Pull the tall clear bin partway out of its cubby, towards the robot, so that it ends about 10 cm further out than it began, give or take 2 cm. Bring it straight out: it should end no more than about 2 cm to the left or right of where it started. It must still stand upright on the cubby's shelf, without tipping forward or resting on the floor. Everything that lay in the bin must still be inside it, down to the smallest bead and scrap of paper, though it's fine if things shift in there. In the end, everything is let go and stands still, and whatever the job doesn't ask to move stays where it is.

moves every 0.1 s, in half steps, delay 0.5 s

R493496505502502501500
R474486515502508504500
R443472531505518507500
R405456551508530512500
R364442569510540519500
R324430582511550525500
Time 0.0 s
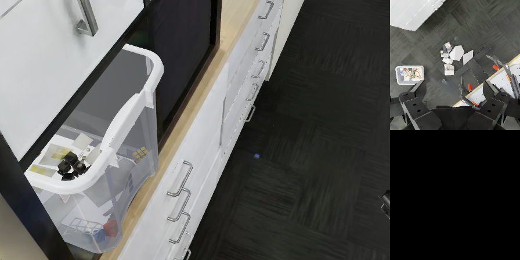C552 R574626319500600499590500544085

R289424590508558530500
R261422592507564535500
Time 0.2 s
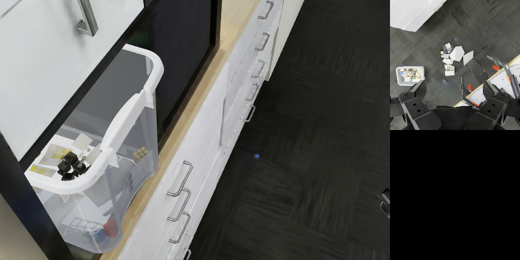C552 R573625321500600500591501542085

R309442570505550528500
R294448565503552531500
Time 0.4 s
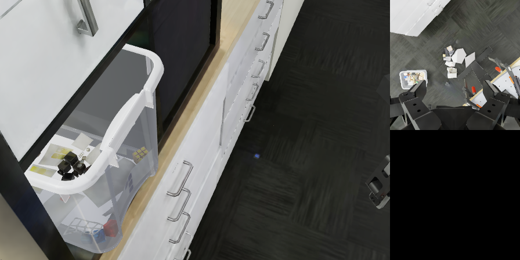C552 R567622324497600502593502536085

R284454559499554533500
R264456555495558537500
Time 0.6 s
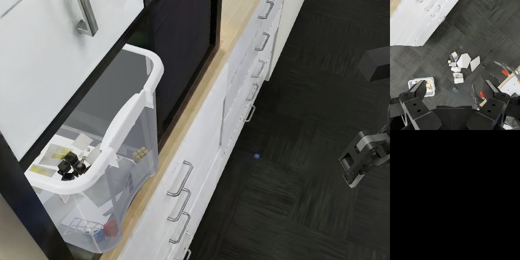C552 R556617329492600505596507526085

R254462547492558540500
R261470537491556539500
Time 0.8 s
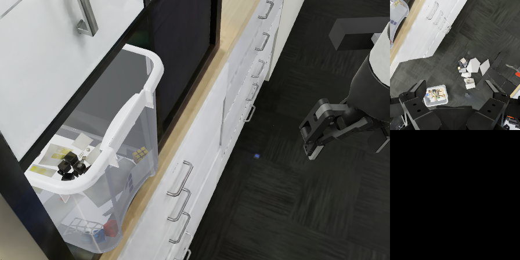C552 R542613335486599508598513513085

R284480525489550535500
R318488515490540531500
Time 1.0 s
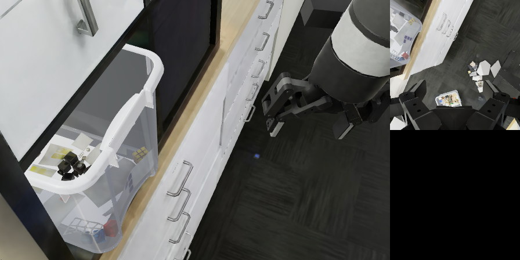C552 R530610339481598511598519504085

R363494508491530524500
R411498504493518515500
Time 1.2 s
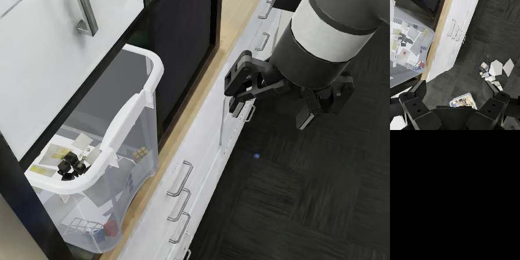C552 R516607342474596513596527491085

R448502500495510509500
R474502499497504503500
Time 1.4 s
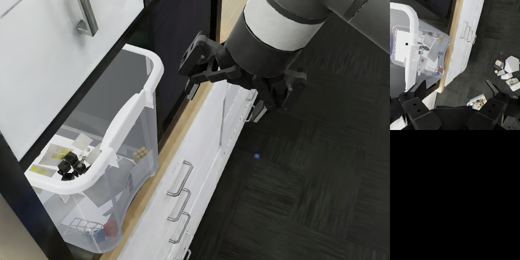C552 R502605345468594514592535480085

R487504500
R494504498
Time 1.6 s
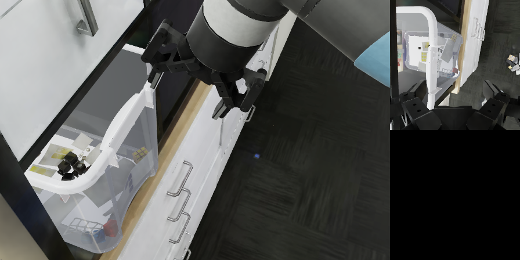C552 R491604345463592515587540472085

R497504497
R498504499
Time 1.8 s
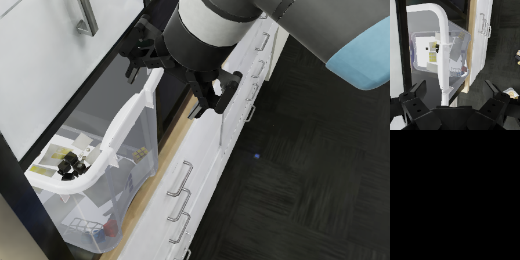C552 R486603346461591515585542468085

hold
hold
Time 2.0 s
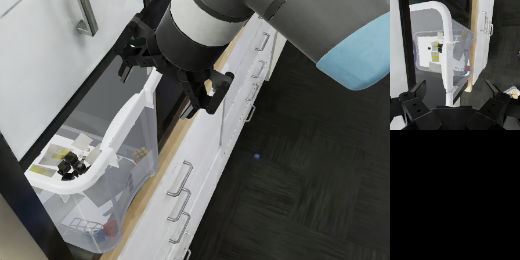C552 R485603346461591515585542468085

hold
hold
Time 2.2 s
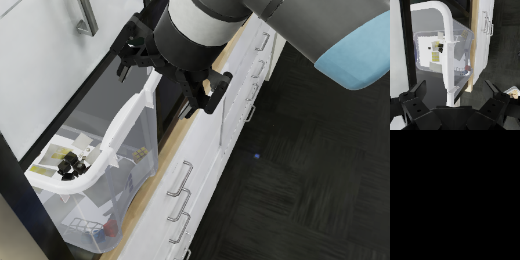C552 R485603346461591515585542468085

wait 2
R495508503500500500466
R486518507502500501466
R479526509502500501466
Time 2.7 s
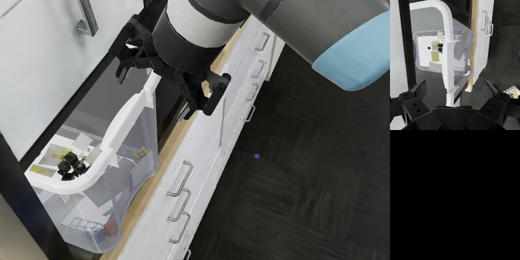C552 R485604346461591515585542467085

R474532512
R473538514500500503479
R477532512499500502494
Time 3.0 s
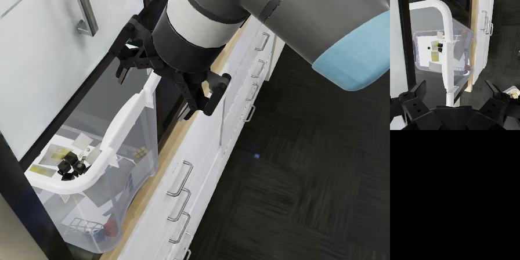C552 R485604346461591515585542467085

R477534512
R478536510
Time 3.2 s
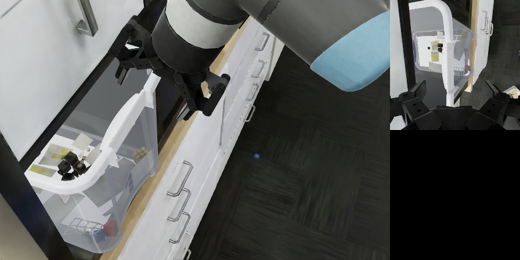C552 R484605346461591515585542468071

R477538512502498501500
R476540514
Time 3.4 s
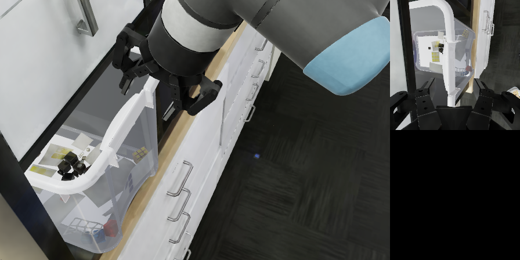C552 R482607347460591515585543468051

R474542512
R478536510
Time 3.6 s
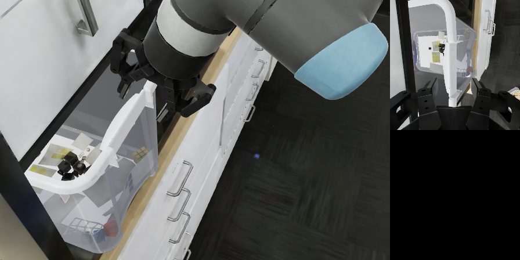C552 R481609347460590515584543468050

R479538509
R479538509
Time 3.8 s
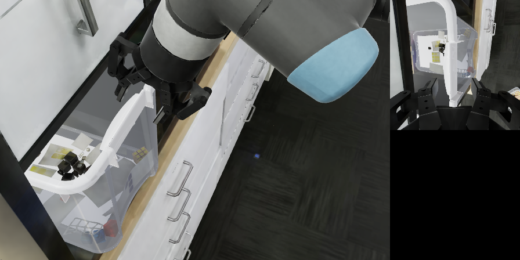C552 R480611348460590515584543468050

R484532507
R486530507
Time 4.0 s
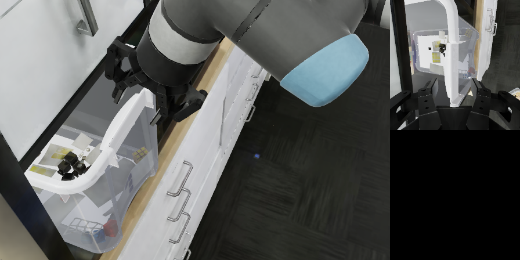C552 R478613349460590515584543468050

R488528505
R488528505
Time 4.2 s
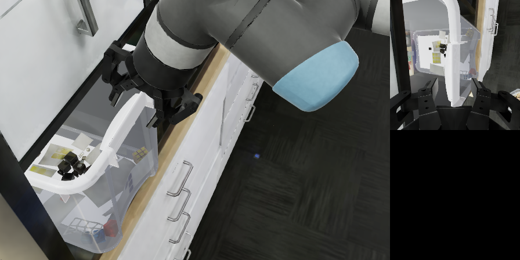C552 R477615349459590515584543468050

R488528505
R490524502
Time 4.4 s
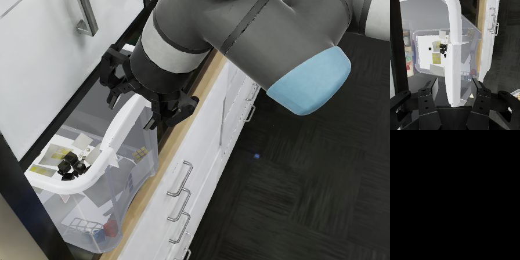C552 R475617350459590515584543469050

R493518502
R496514502
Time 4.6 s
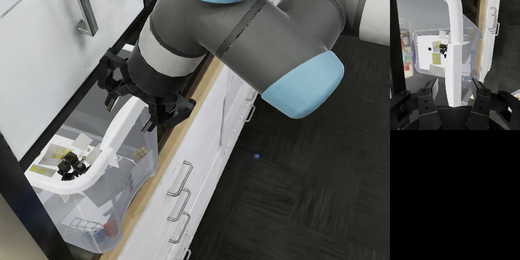C552 R475619350459590515584543469050

R497510500
R499508502499500502460
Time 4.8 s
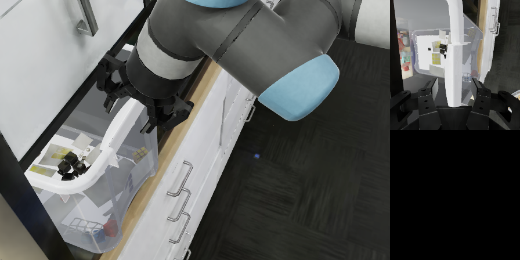C552 R474620351459590515584543469050

R500506500499500502460
R500504500499500502460
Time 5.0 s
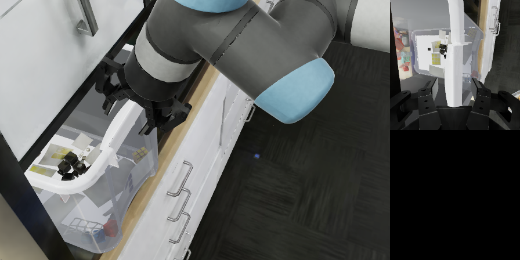C552 R473621351459590515584543469050

hold
R500502503500500500463
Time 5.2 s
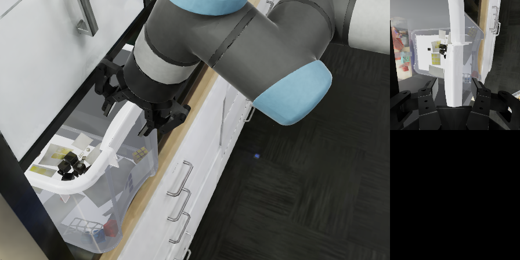C552 R473622351459590515584543469050

R500500503500500500478
R500500503500500500484
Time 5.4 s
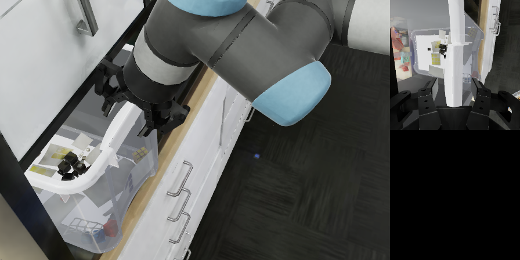C552 R473622351459590515584544469050

R500500503500500500484
R500500503500500500484
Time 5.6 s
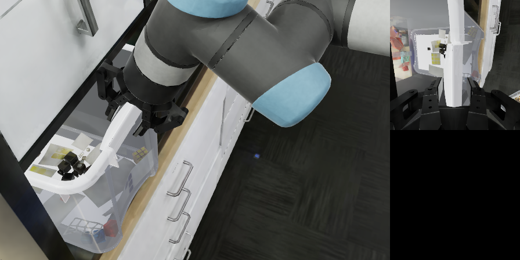C552 R473623351459590515584544469022

hold
hold
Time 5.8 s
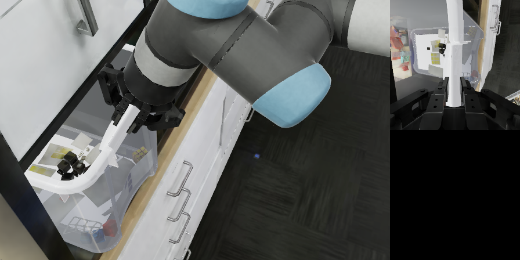C552 R473623351459590515584544469016

hold
hold
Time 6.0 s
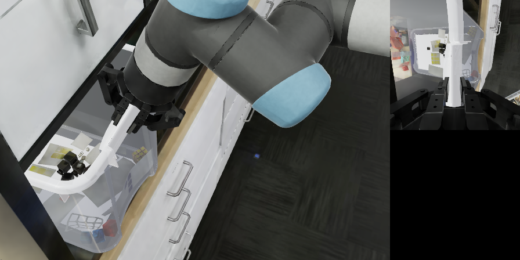C552 R473623351459590515584544469016

R510498498
R519496495
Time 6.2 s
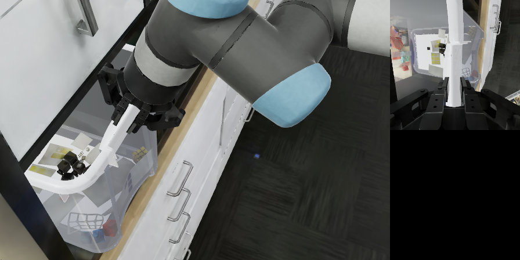C552 R473623351459590515584544469016

R530496492
R539496488
R544494485
R547494484
R540492486
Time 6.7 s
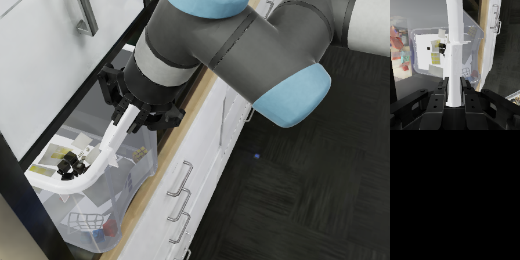C552 R473623351459590515584544469016

R540492486
R541490485
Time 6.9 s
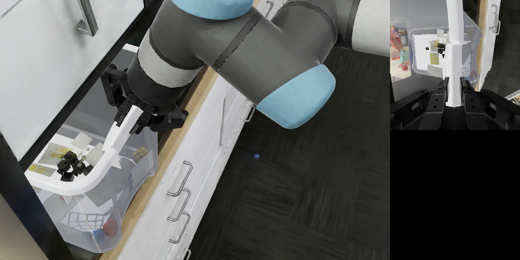C552 R475623350459590515584544468016

R541490485
R541490485
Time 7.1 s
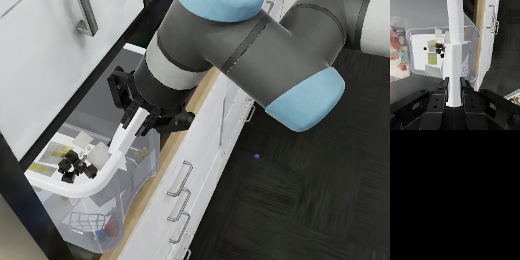C552 R478623349459590515584543468015

R538490485
R536488485
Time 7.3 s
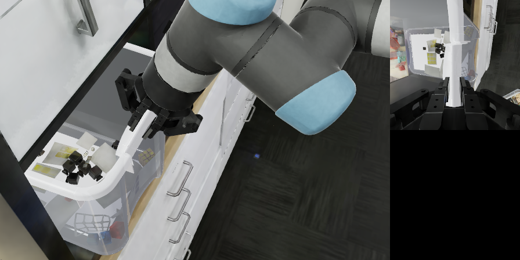C552 R480623348459590514584543468015

R533488489
R526488491
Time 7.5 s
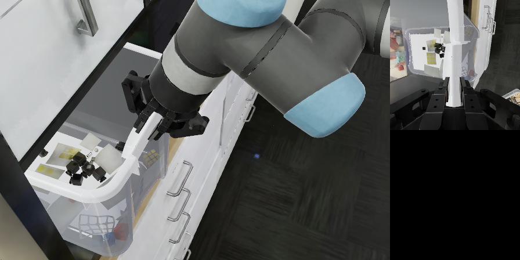C552 R483623347459590514584543468015

R522488492
R519488493
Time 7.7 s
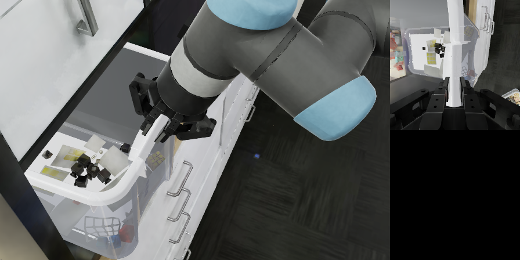C552 R485623346459590514584543468015

R519488493
R519488493
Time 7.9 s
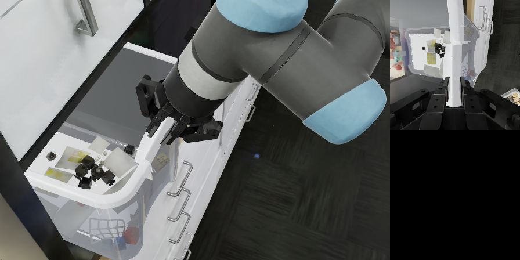C552 R487624345460590514585543468015

R518488494
R518488494
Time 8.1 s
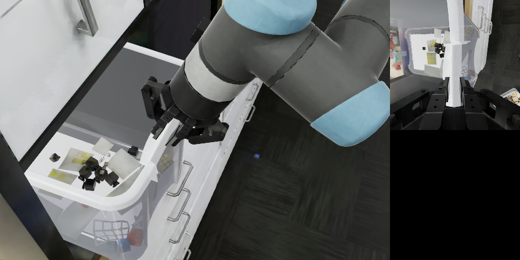C552 R489624345460590514585543468015

R515488494
R514488496
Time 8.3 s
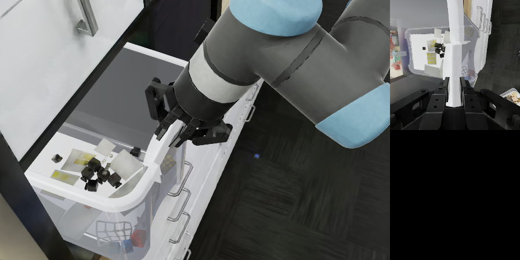C552 R490624344460590514585543468015

R511488496
R511488496
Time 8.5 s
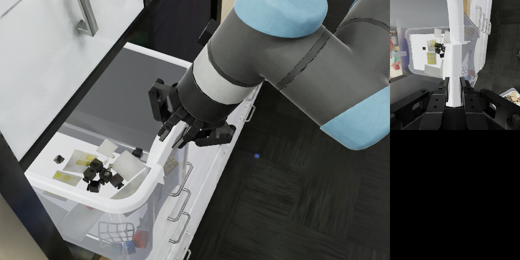C552 R491624344460590514585543468015

R510488498
R508488496
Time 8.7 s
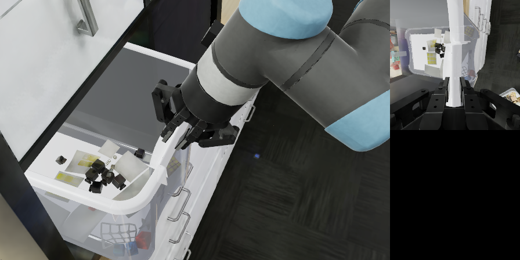C552 R492624344460590514585543468015

R508488496
R507488498
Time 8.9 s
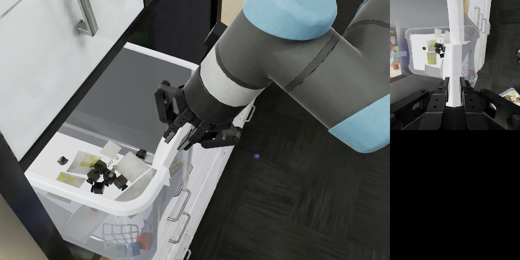C552 R493624343460590514585543468015

R507488498
R507488498
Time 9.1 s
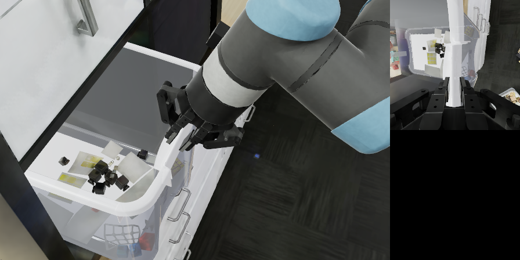C552 R494624343460590514585543468015

R507488498
R507488498
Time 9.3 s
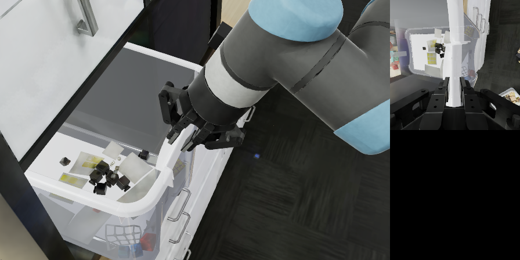C552 R494624343460590514585543468015

R507488498
R507488498
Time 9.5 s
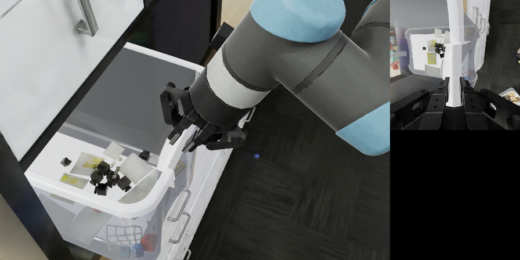C552 R495624343460590514585543468015

R507488498
R505488497
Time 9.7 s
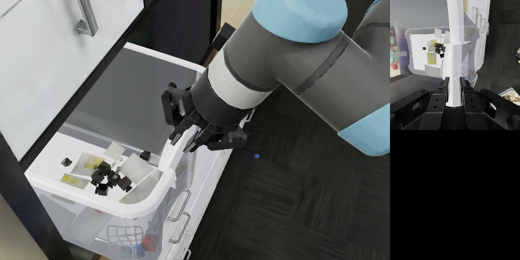C552 R495624343460590514585543468015

R504488498
R503488500
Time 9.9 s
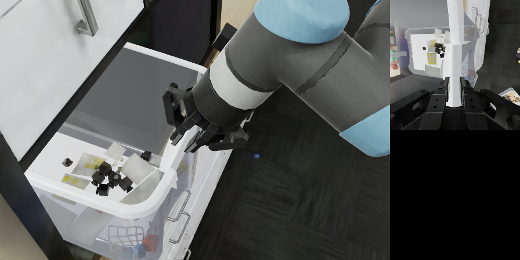C552 R496624342460590514585543468015

R500488500
R500488500
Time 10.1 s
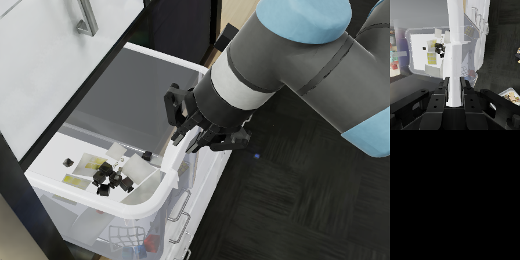C552 R496624342460590514585543468015

R500488500
R500490500
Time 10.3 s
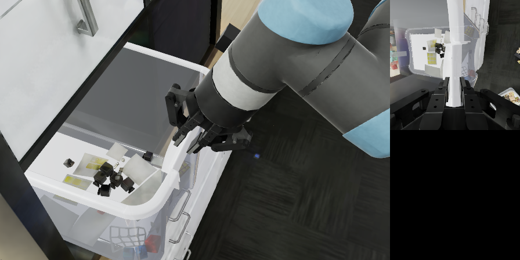C552 R496624342460590514585543468015

R499492502
R499494502
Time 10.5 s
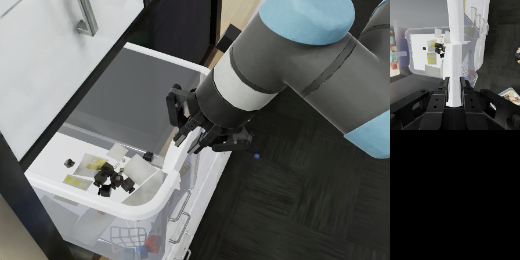C552 R497624342460590514585543468015

hold
hold
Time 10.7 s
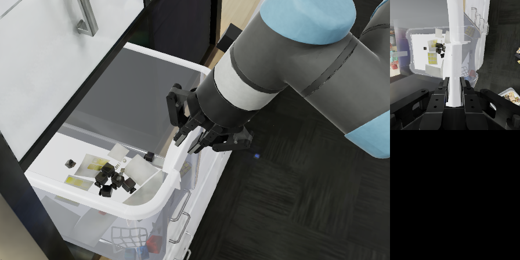C552 R497623342459590514584543468015

hold
R500502500500500500540
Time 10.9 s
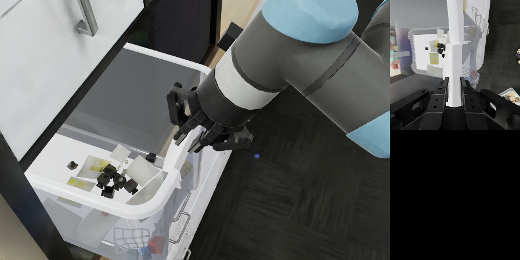C552 R497623342459590515584544469016

R500504500500500500540
R500502500500500500540
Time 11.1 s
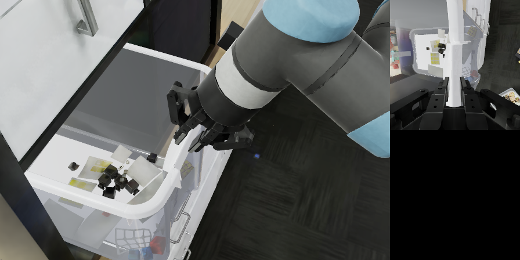C552 R497622342459590515584544469016

R500500500500500500540
R507490498501500498540
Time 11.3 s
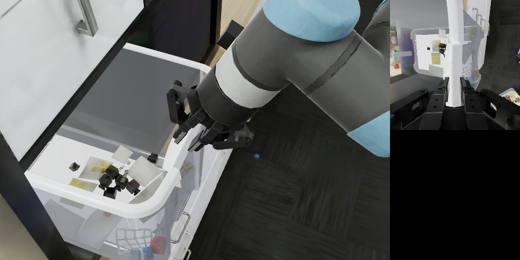C552 R497622342459590515584544469016

R512480495500500497540
R526454491500500497530
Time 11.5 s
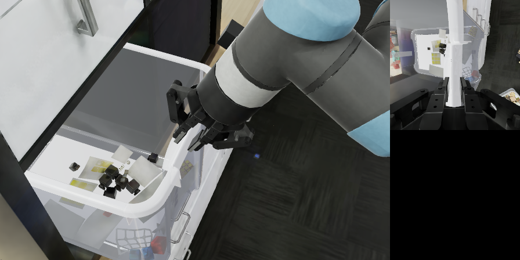C552 R496622342459590515584544469016

R536430485498500499529
R544416482498500499522
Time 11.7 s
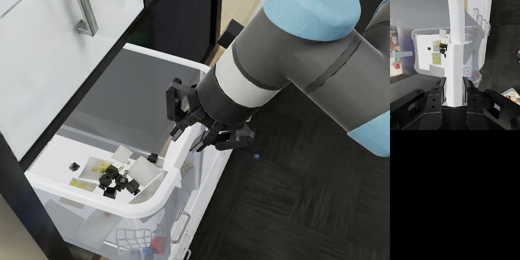C552 R496622342458590515584544469040

R547408482498500499508
R543420483
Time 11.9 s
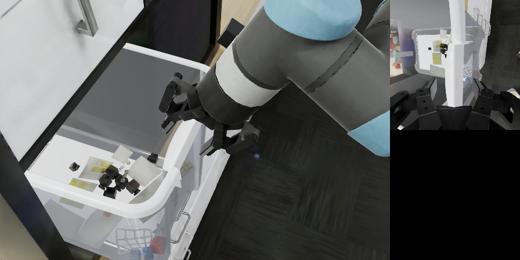C552 R497621342458590515584545469056

R536436485
R525458489
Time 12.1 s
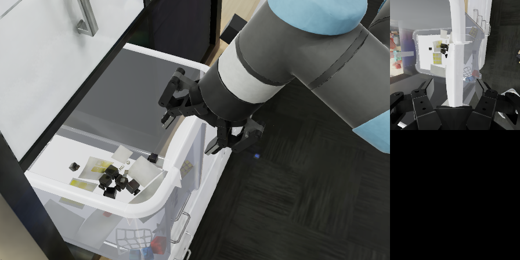C552 R498618342458590516584544469076

R516478493
R509492495
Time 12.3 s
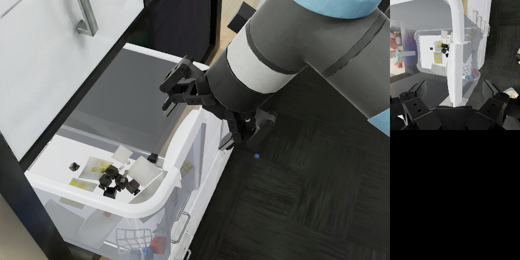C552 R500612341458590515584545469084

R505500497
R504504498
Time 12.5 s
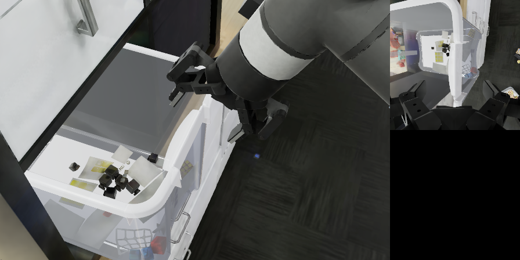C552 R503607340458589515584545469084

R503504497
R501504498
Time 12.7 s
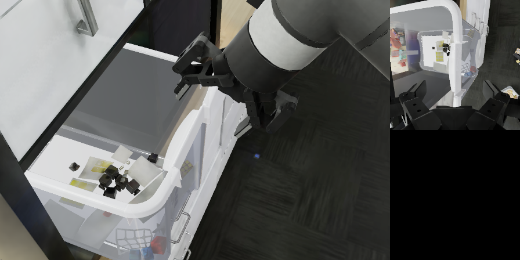C552 R504604339458589516584545469084

R501504498
hold
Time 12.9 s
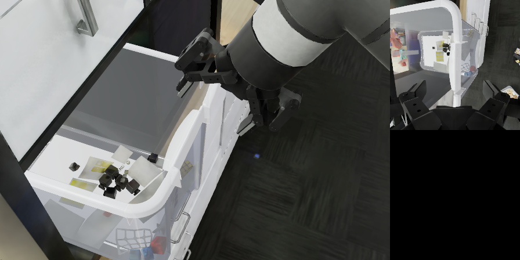C552 R505603339458589516584545469084

hold
hold
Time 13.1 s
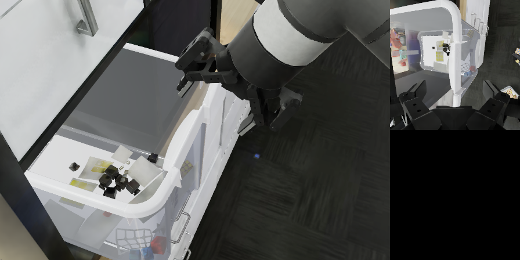C552 R505603339458590515584544469084

hold
hold
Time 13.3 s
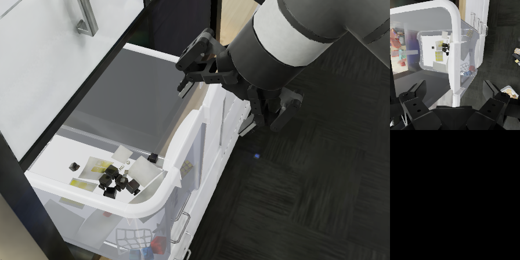C552 R505603339459590515584544469084

hold
hold
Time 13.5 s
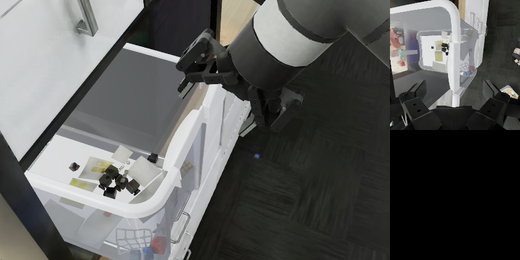C552 R505604339459590515584544469084

hold
hold
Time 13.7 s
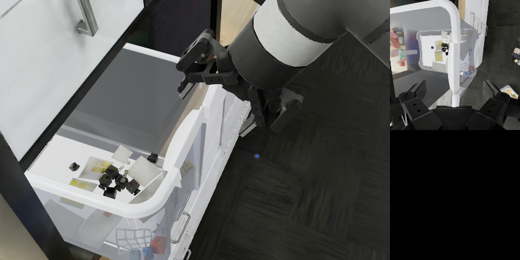C552 R505604339459590515584544469084

hold
hold
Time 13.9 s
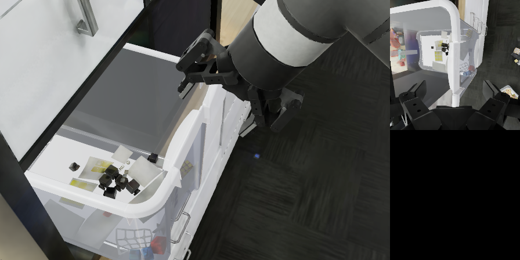C552 R505604339459590515584544469084

hold
hold
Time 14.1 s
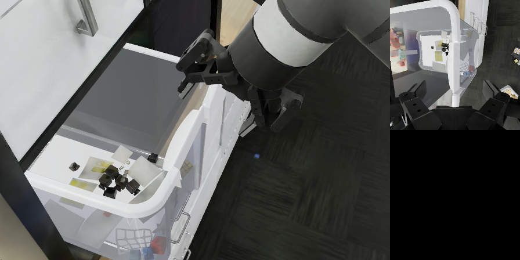C552 R505604339459590515584544469084

hold
hold
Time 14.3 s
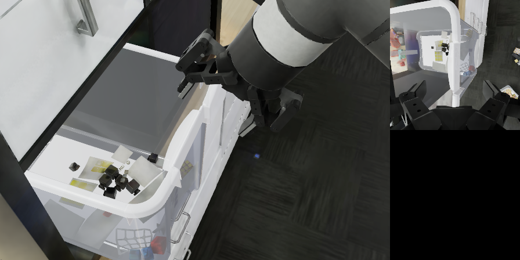C552 R505604339459590515584544469084

done
